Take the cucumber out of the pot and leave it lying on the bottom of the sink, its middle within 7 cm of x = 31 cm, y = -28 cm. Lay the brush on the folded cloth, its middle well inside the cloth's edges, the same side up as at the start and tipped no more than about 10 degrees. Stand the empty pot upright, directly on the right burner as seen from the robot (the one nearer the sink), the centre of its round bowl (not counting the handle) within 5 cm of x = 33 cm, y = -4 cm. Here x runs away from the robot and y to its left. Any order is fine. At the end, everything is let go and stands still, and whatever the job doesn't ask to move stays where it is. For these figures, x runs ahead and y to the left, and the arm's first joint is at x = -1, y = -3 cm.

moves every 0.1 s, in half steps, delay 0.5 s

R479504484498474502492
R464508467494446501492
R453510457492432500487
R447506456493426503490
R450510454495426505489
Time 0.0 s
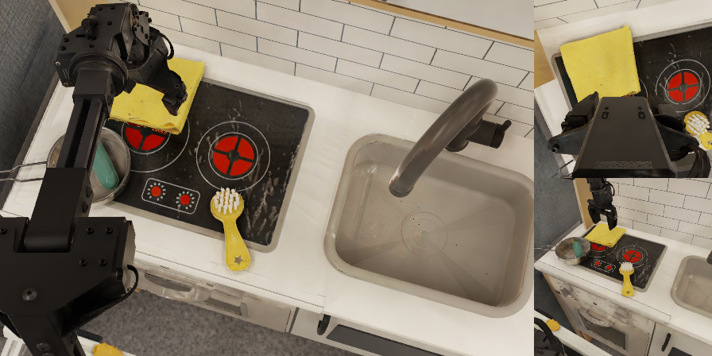C572 R467673332507600505411504546056

R450510454495426505494
R455510457497432504500
R456512461497438506500
R476506477497468504500
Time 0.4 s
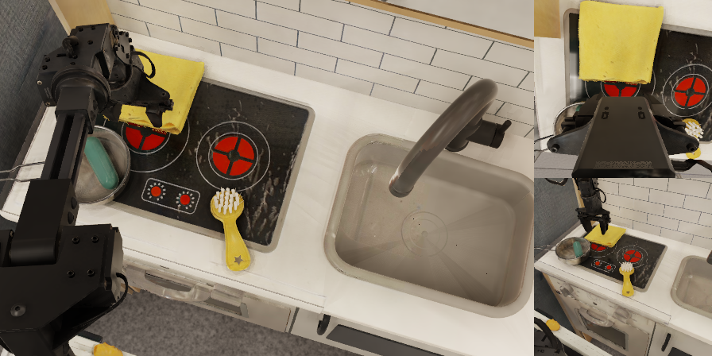C572 R461676326506600502400505508042

R491500494500494500500
R500496500
R502496500
hold
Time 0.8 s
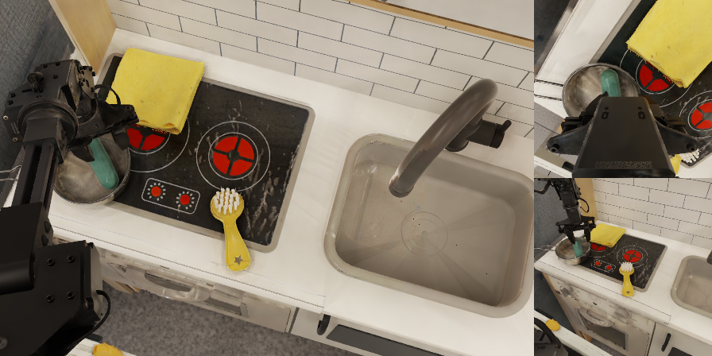C572 R450680316501600499412501452034

R500496500
hold
hold
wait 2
R501518496
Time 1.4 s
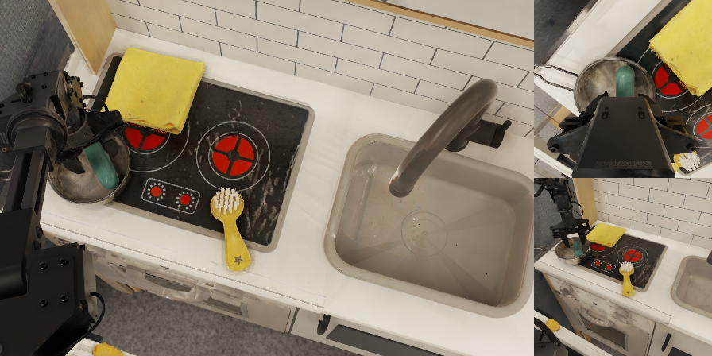C572 R449680316501600499414500449034

R501534496
R503544494
R503550494
R503542494
R503532494
R503518496
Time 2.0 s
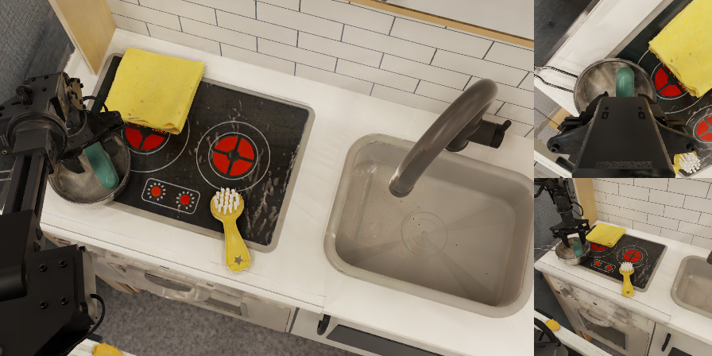C572 R449681316500600502414501449034

R503512496
R503510496498500500466
R503510496498500500466
R503508496498500500477
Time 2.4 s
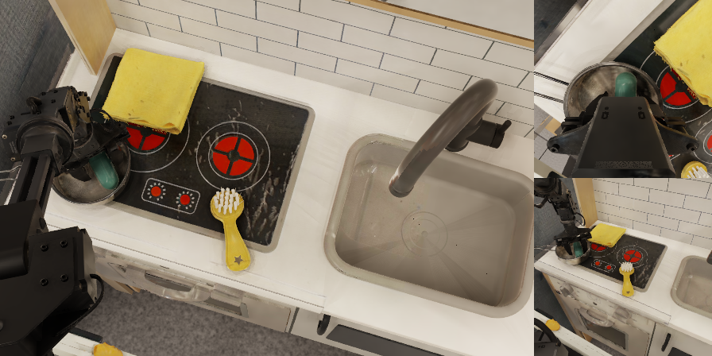C572 R449688316500600502414501449034

R500508498498500500478
R500476500498500500478
R501442504
R499426504
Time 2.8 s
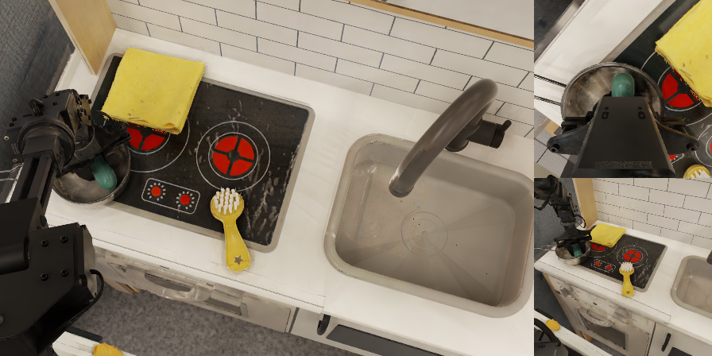C572 R449688316500600502414501449023

R499420508
R499446508
R501474506
R502486502
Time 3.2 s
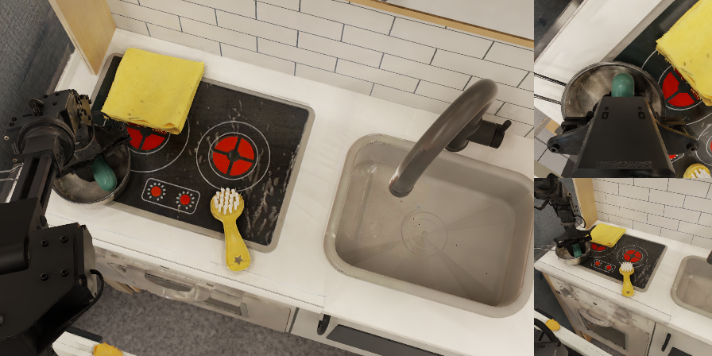C572 R449687313501600497414499449023

R500486502
R502488502
R500488502
R501490504
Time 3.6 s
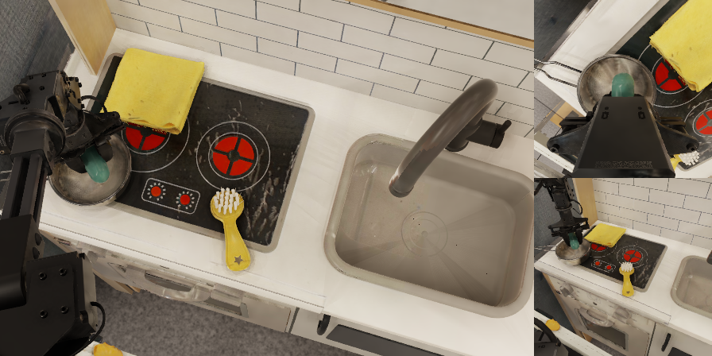C572 R449678314501600499414500449023

R502494502
hold
hold
hold
hold
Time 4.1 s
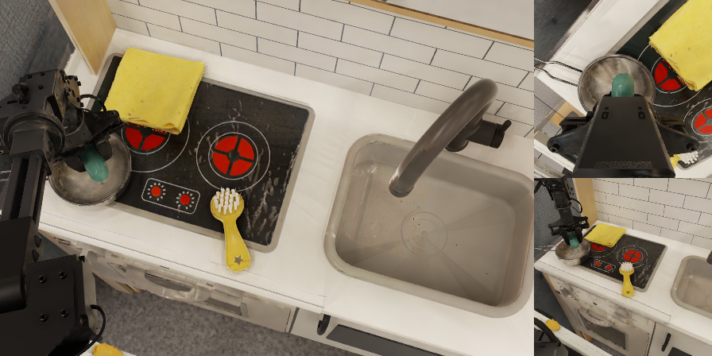C572 R449677315501600499414500449023

R535502486500504500490
R568506472500508500490
R601504462500514500490
R618504457502518500490
R625502454502520500490
R627502453502522500490
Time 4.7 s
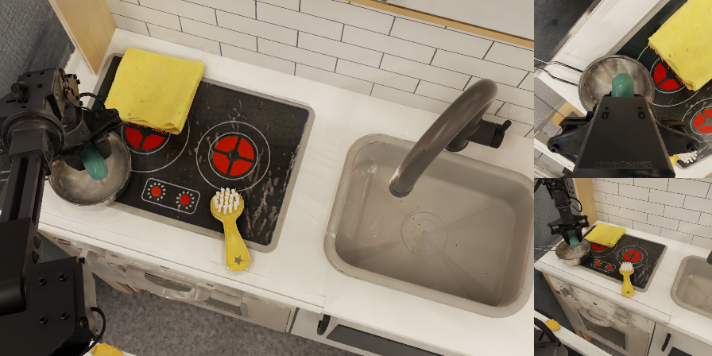C572 R449676314501600500415501447023

R627502451502522500490
R627502451502522500490
R627504453502522500490
R627506451502522500490
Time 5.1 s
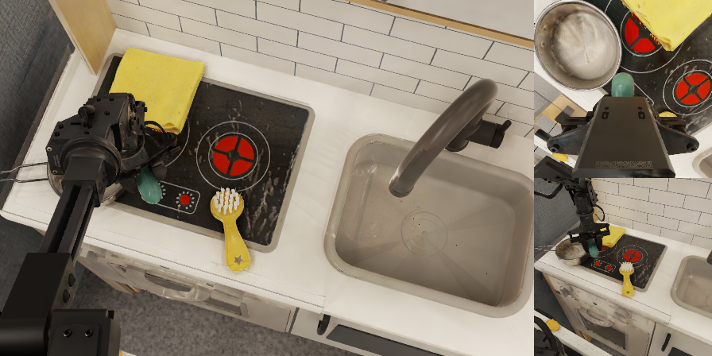C572 R468677307501600499412500453023

R627506451502524500490
R626510448500524502490
R625514450499526504490
R627516455500530502490
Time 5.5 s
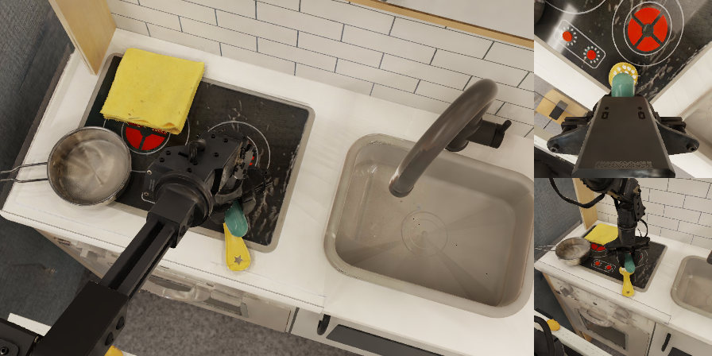C572 R495677296501600499407500463023

R627522465499532504490
R627526475499532504490
R607542524499522504490
R585554567499514504490
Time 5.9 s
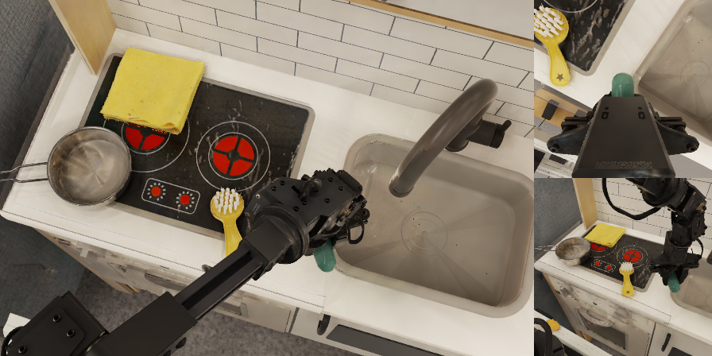C572 R520677288502600500403502475023

R551584564499506504490
R526606548
R504608523
R495604507
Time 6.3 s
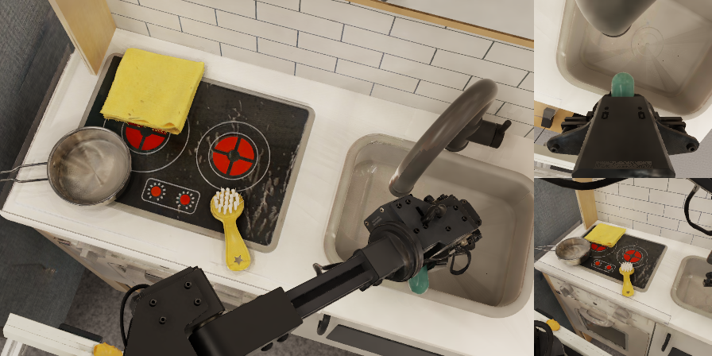C572 R546679285503600500400503495023

R490576500
R490554500
R494530501
R494518501
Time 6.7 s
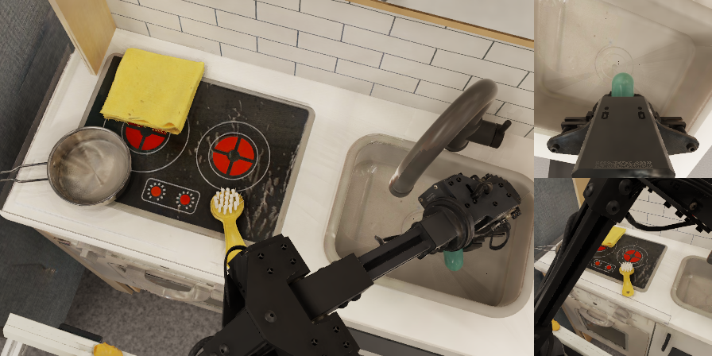C572 R554695294502600499400502498023

R493514503500500502518
R493514503500500502518
R493512505500500502514
R493512503
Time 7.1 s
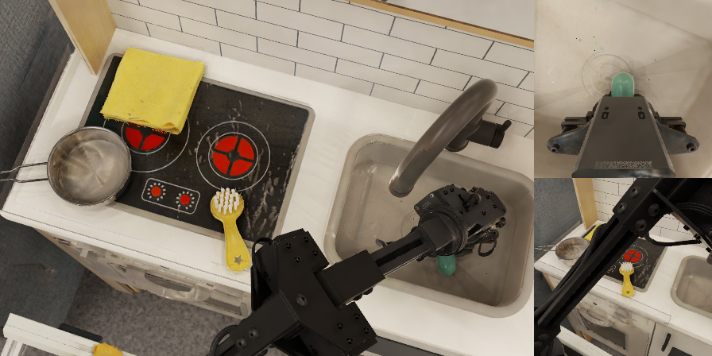C572 R555704294502600500400502498023

R496510501
R498506502
hold
hold
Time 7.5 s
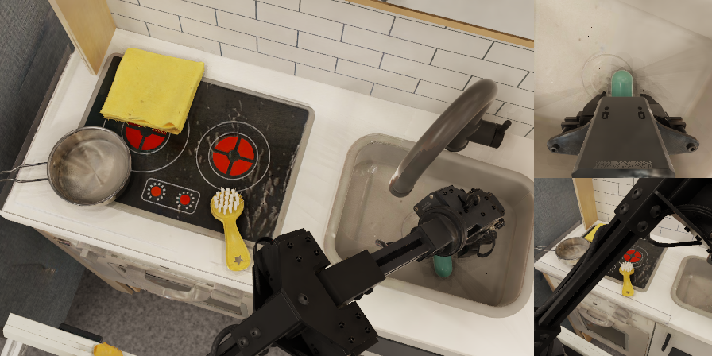C572 R555704294502600500400502498039

hold
R501474496
R501448494
R493418474502494500500
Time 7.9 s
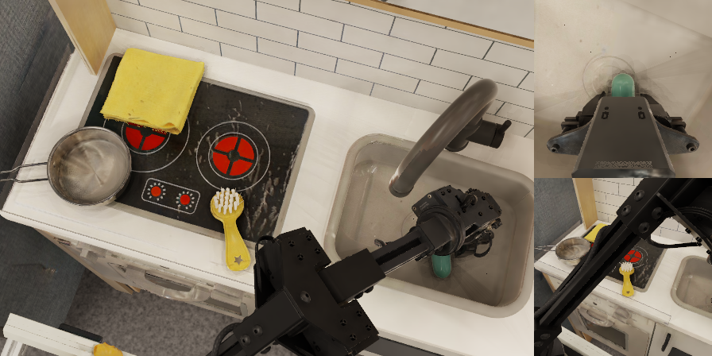C572 R554705295501600499400501498039

R486392457502486498500
R464394444501478496500
R444402439501472496500
R413430467500480498500
R392448500501488496500
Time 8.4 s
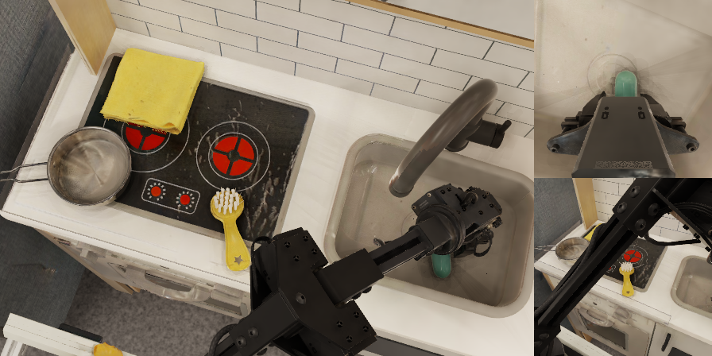C572 R552699294500600499400500495039

R383464517500494498500
R379472536503492496500
R380480534501494496500
R378486534501494496500
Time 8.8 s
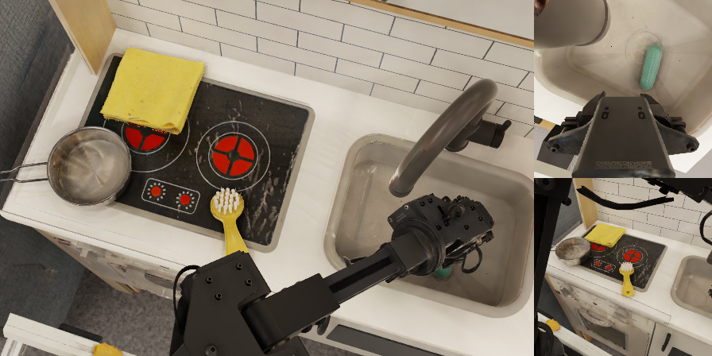C572 R540683284499600499402499480039

R382492531503492496500
R385498527502490498500
R408500522500492498500
R432498516502492498500
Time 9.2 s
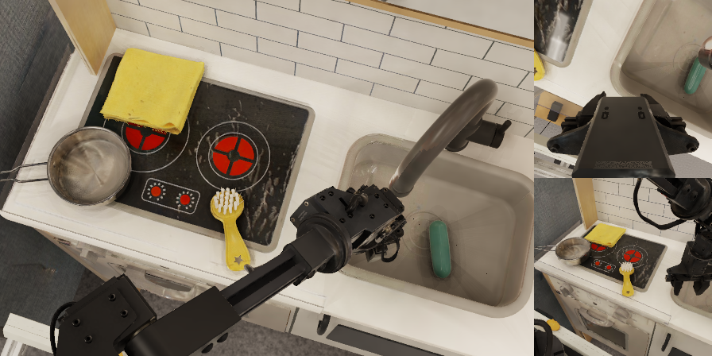C572 R516679288499600499402499481039

R468496508502494498500
R489494504
R500494502
R502494500
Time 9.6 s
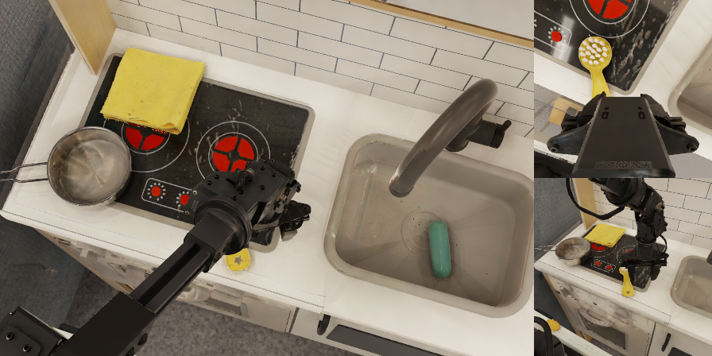C572 R494679294499600498402499479039

R502494500
R502494502
hold
hold
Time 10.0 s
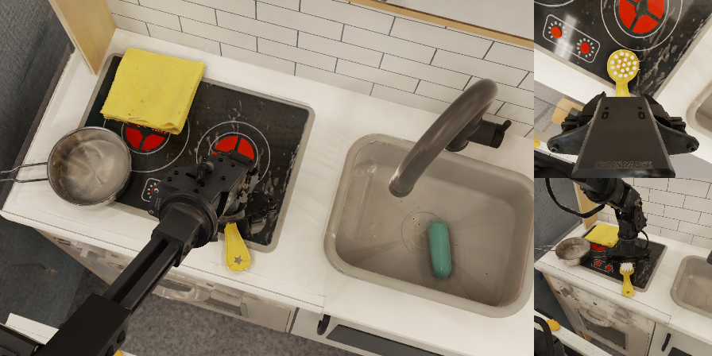C572 R490680295499600499403499477039

hold
hold
hold
R498518500
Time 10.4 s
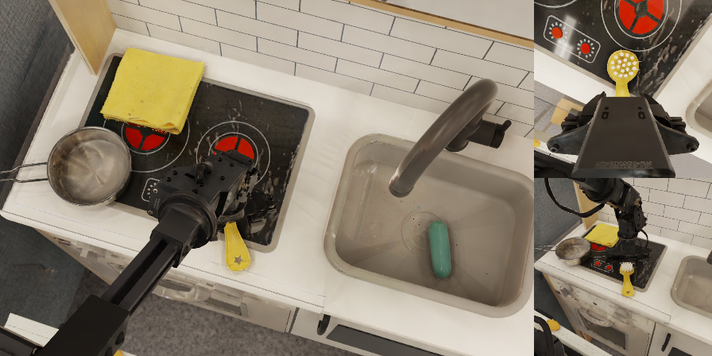C572 R490679295500600499403499477039

R494538497
R495554493
R497560493
R497548493
R497536493
R497522493
R497512493
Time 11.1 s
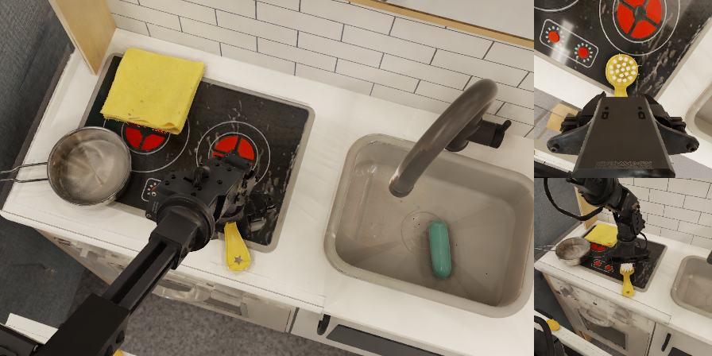C572 R490683295501600503403502477039

R497512495498500502460
R499512496498500502460
R499512494496500501475
R499512494496500501480
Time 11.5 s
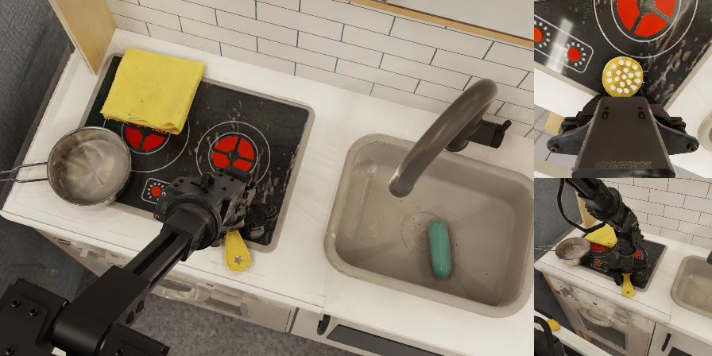C572 R490689295501600502403502477039

R501488496496500501480
R504464501496500501480
R506452501
R506448503
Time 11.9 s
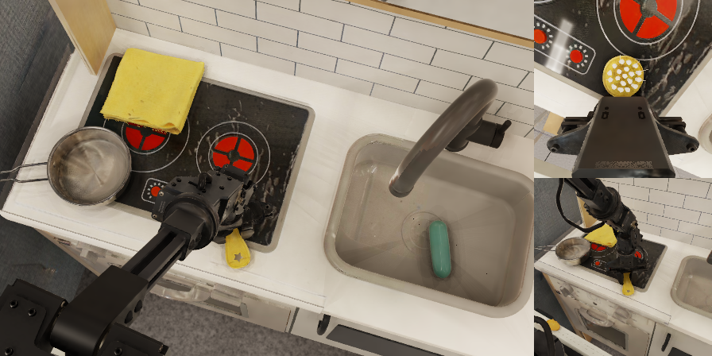C572 R489689296501600503403502476021

R504470501
R504488503
hold
hold
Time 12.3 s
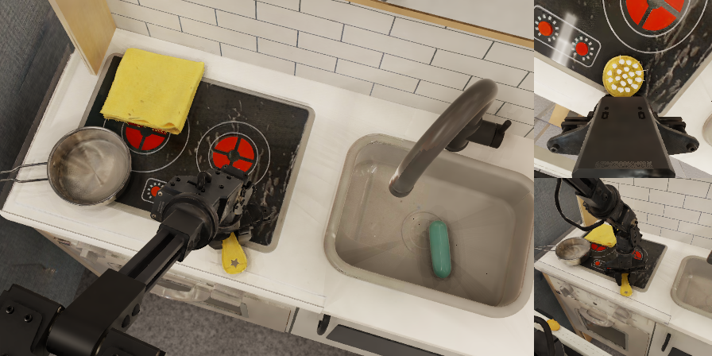C572 R489686294499600498403499476021

R504498499
hold
hold
hold
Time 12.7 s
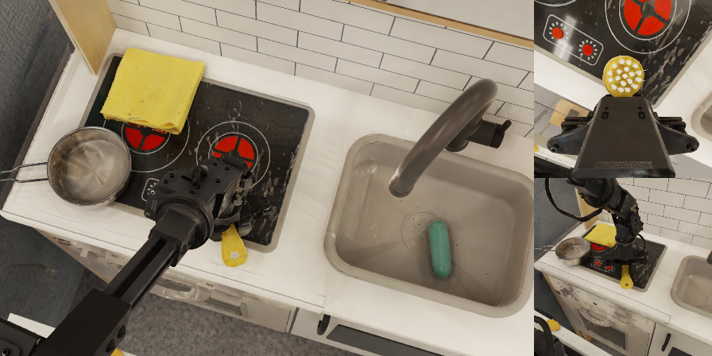C572 R489682295500600499403499476021

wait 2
R483504525
R466508549
R448508580
R435510598
R429510607
R429512607
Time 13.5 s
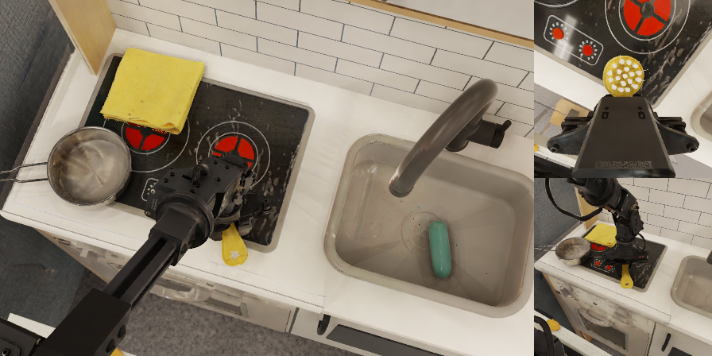C572 R489681296500600501402500479021

R429512607
R431514607
R444528581
R459542557
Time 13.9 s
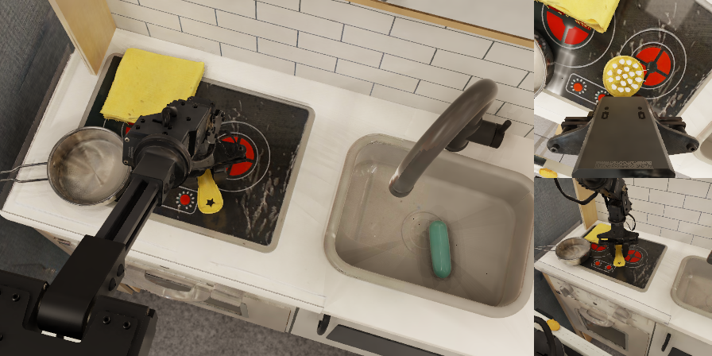C572 R479680315500600502402500479021

R479546523
R491546502
R499532496
R498516500
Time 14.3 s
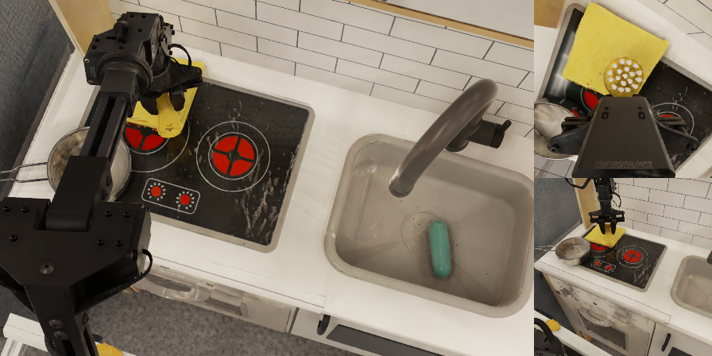C572 R466681337499600502403500477021

R500510500500500500514
R498510500500500500514
R498510500500500500511
R500510500
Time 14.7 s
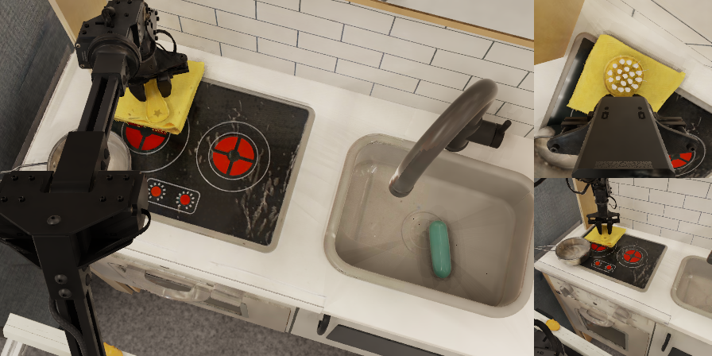C572 R464687340499600500403499477021

R500508498
R498506498
R498504498
hold
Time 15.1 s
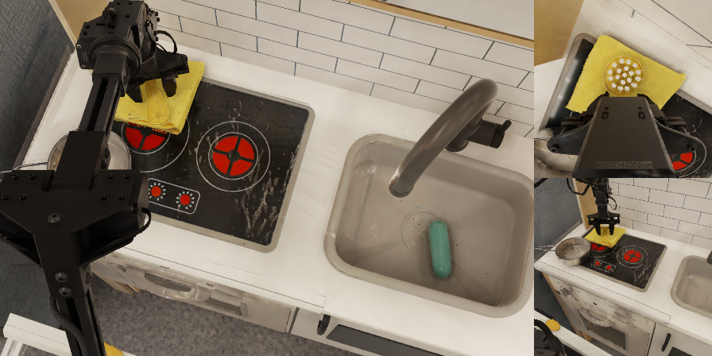C572 R464687340499600501403499477033

hold
R499470504
R501440506
R491430472500500502500
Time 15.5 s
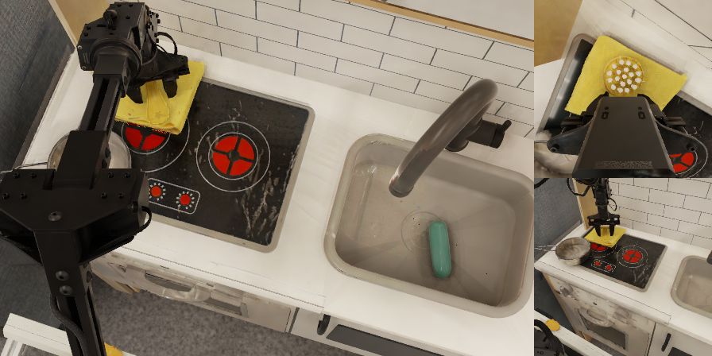C572 R464688340499600501403499477033

R480428443503500505500
R475454414500500510500
R472484399499500514500
R479496419500500510500
R485496440500498508500
R491494472503498505500
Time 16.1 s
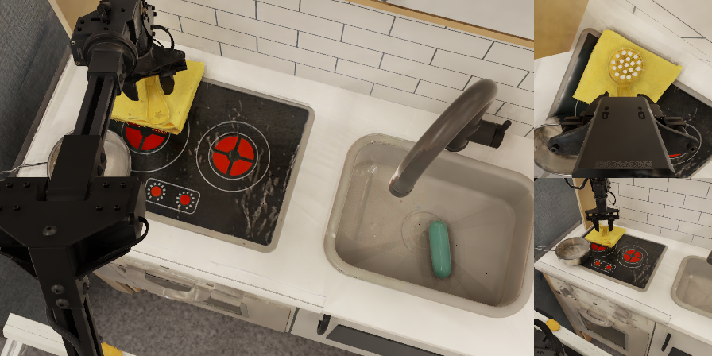C572 R463679335499600499403499476033

R495492493
R497490504
R498492500
R498492502
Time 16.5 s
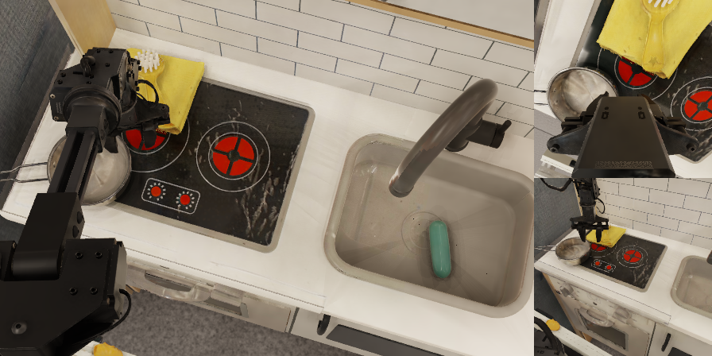C572 R459679317492600496403491478033

R497490504
R498494502
R498496500
hold
hold
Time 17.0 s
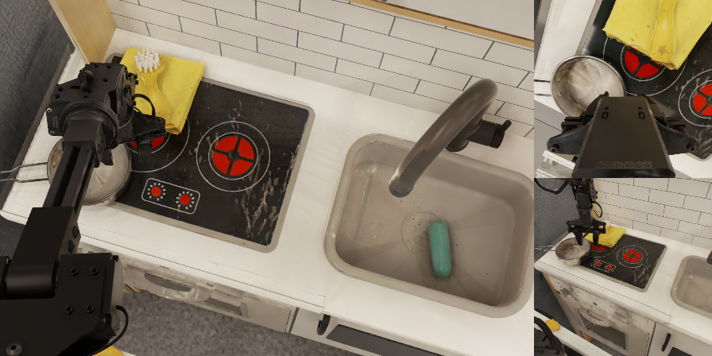C572 R458679316492600497403491477033

hold
R500528498
R500554498
R499556494
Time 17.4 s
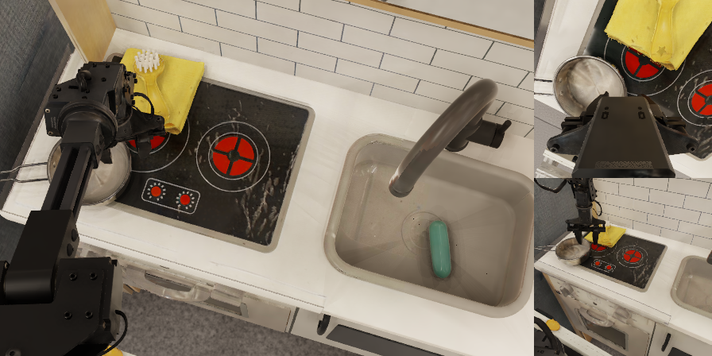C572 R458678316491600497403491477033

R500552492494500501500
R501528496
R501514496
R503510496498500500466
R500508498498500500466
R502508498498500500481
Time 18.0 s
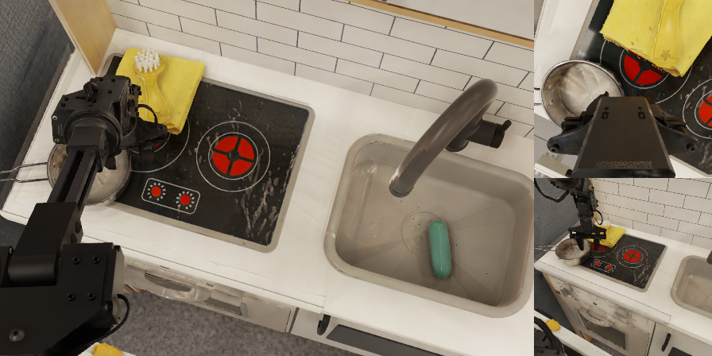C572 R458686317491600500403491476033

R503508496498500500493
R502506498498502500493
R500506498498502500493
R504478503
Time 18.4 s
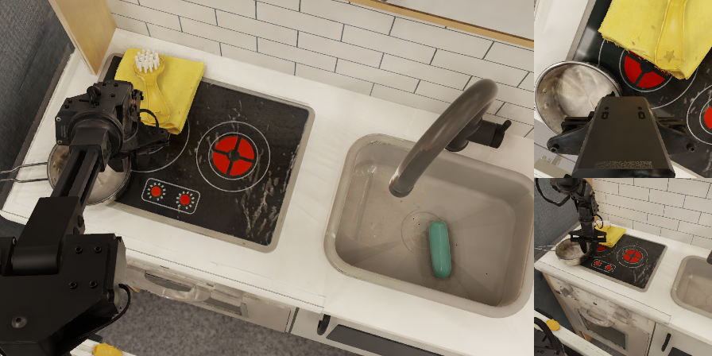C572 R458687316490600499403491476008

R503452505
R503440505
R503436507
R502450509506500499493
R503472507
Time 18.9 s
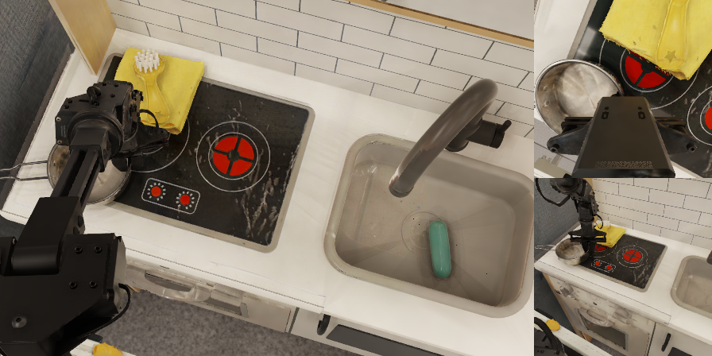C572 R458687316490600499403490476008

R502482502
R502484502
R502484502
R502484502
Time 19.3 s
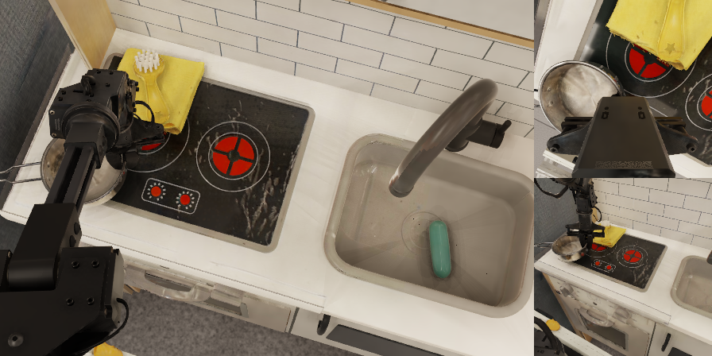C572 R457680316489599495403489477007

R504488503
R502492502
R500496502
hold
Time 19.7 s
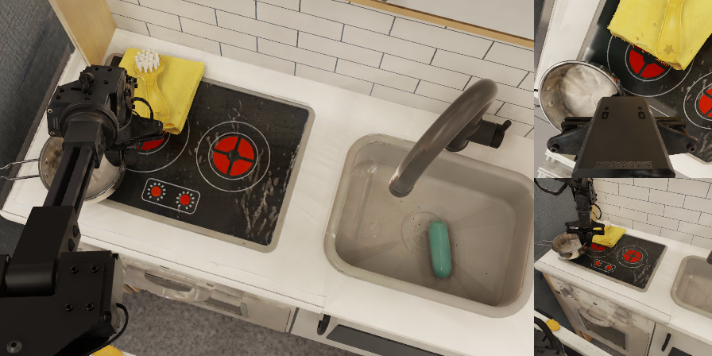C572 R457679315489599495403489477007

hold
hold
R530506502
R558510505
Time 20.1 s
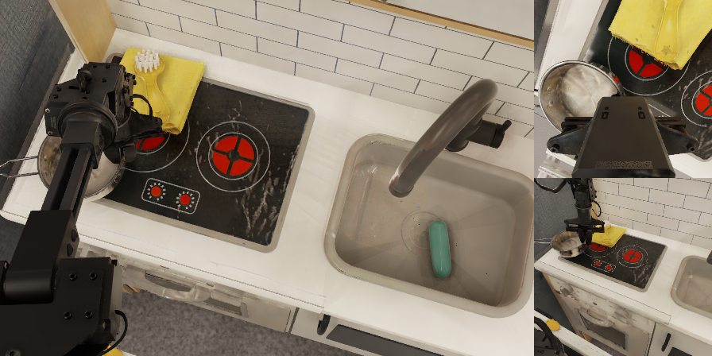C572 R458678316490599496403489476007

R592508509
R615506513
R624508511
R628510512
R626512509
R624514509
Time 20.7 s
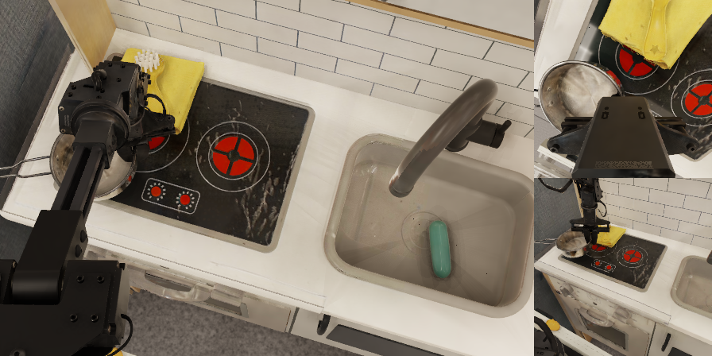C572 R466677317490599499404490474007

R585538504
R546560503
R515560495
R501546496
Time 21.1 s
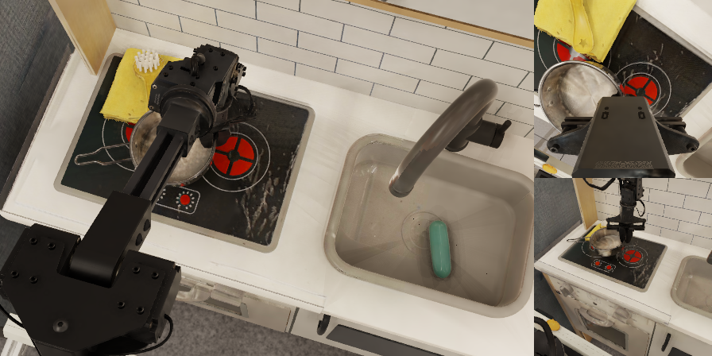C572 R486677321490600499404490474007

R499528496
R499516496
R498512498500498502518
R496512497500498502518
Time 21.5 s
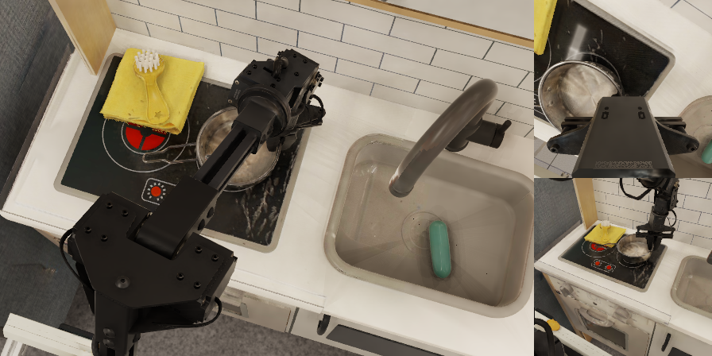C572 R502684322490599498403490478007

R496512497500498502513
R498512498
R498508498
R498506498
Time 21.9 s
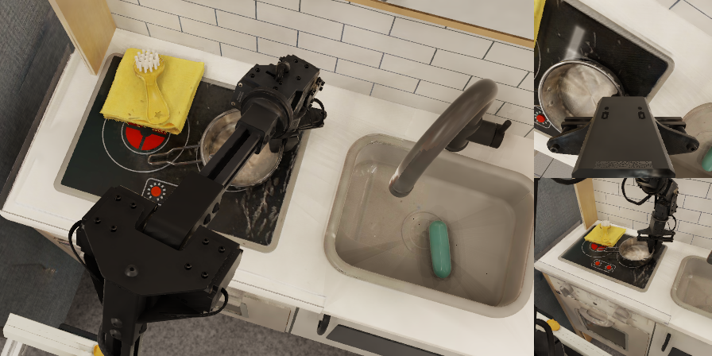C572 R503685322491600499403491478010

hold
hold
hold
hold
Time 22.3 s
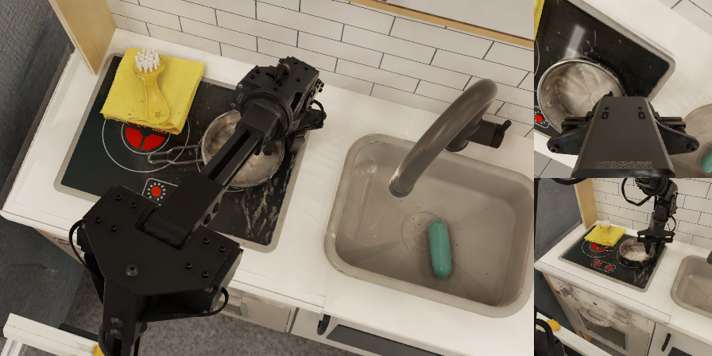C572 R503686322491600499403491477024

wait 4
R498480502501500496510
R496460499501500492510
R493450503502502490517
R493442505504500489512
R495444507504498491517
R499444508502500490511
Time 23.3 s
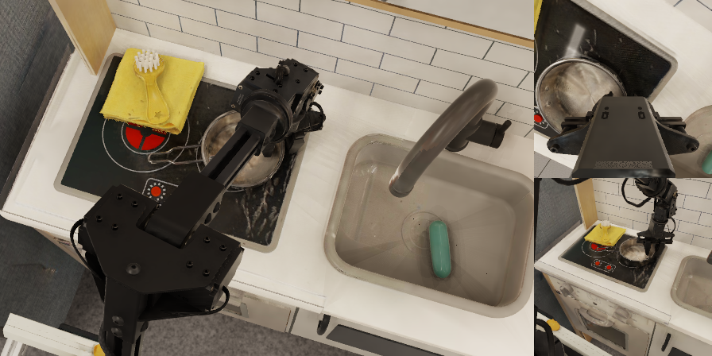C572 R503687322491600498403491476028

R501464504501500492506
R500478502
R500488500
R500490500
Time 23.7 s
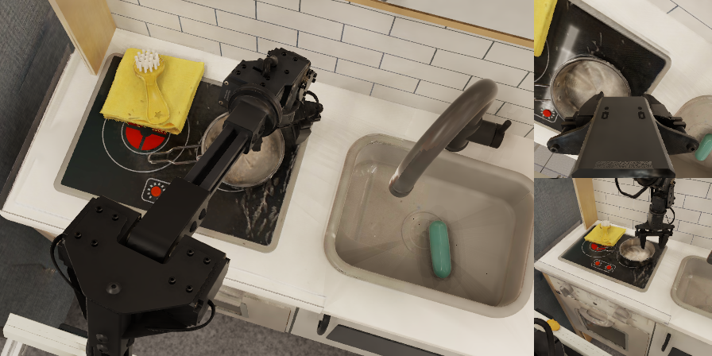C572 R502679322496600499403496477049

R500490502
R500490502
R498492500
R500494500
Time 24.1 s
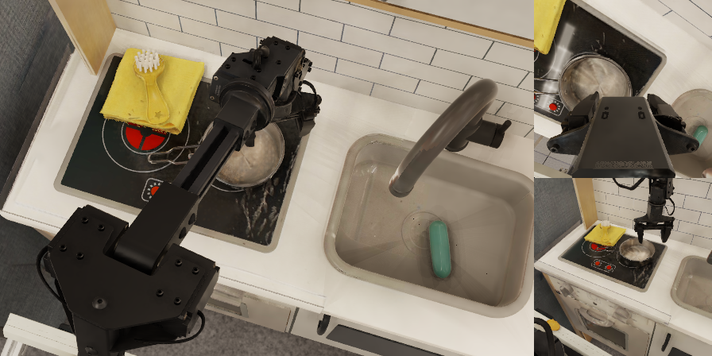C572 R502676322498600499403498476055

hold
hold
hold
hold
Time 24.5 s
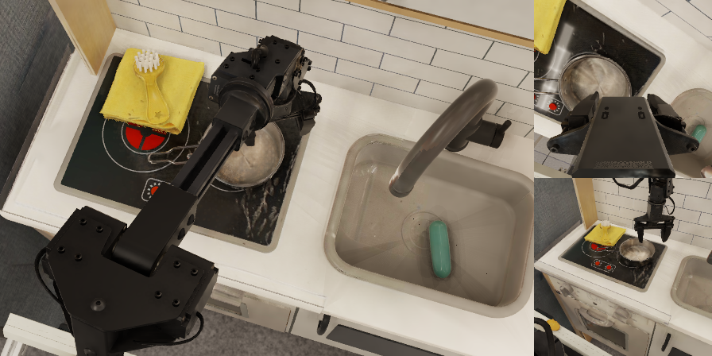C572 R502675322499600500403499476055

hold
hold
hold
hold
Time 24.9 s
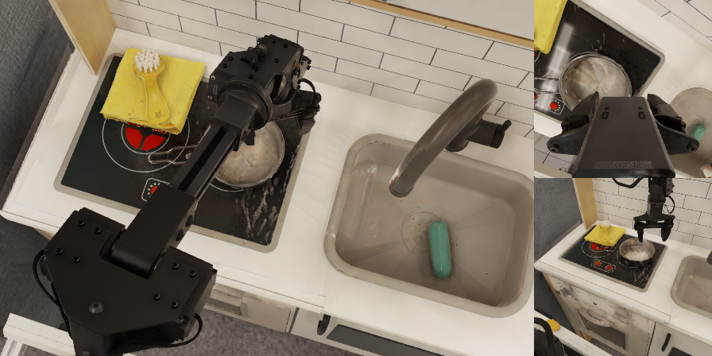C572 R502675322499600500403499476055

hold
hold
hold
hold
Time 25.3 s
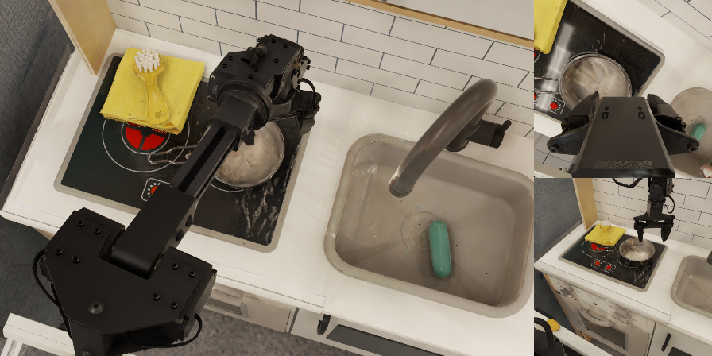C572 R502674322499600500403499476055

hold
hold
hold
hold
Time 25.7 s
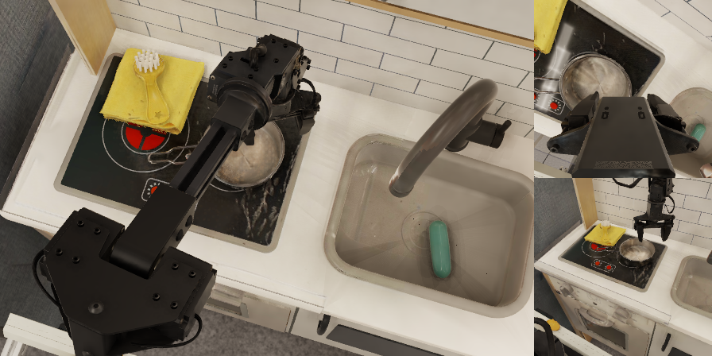C572 R502674322499600500403499476055

done
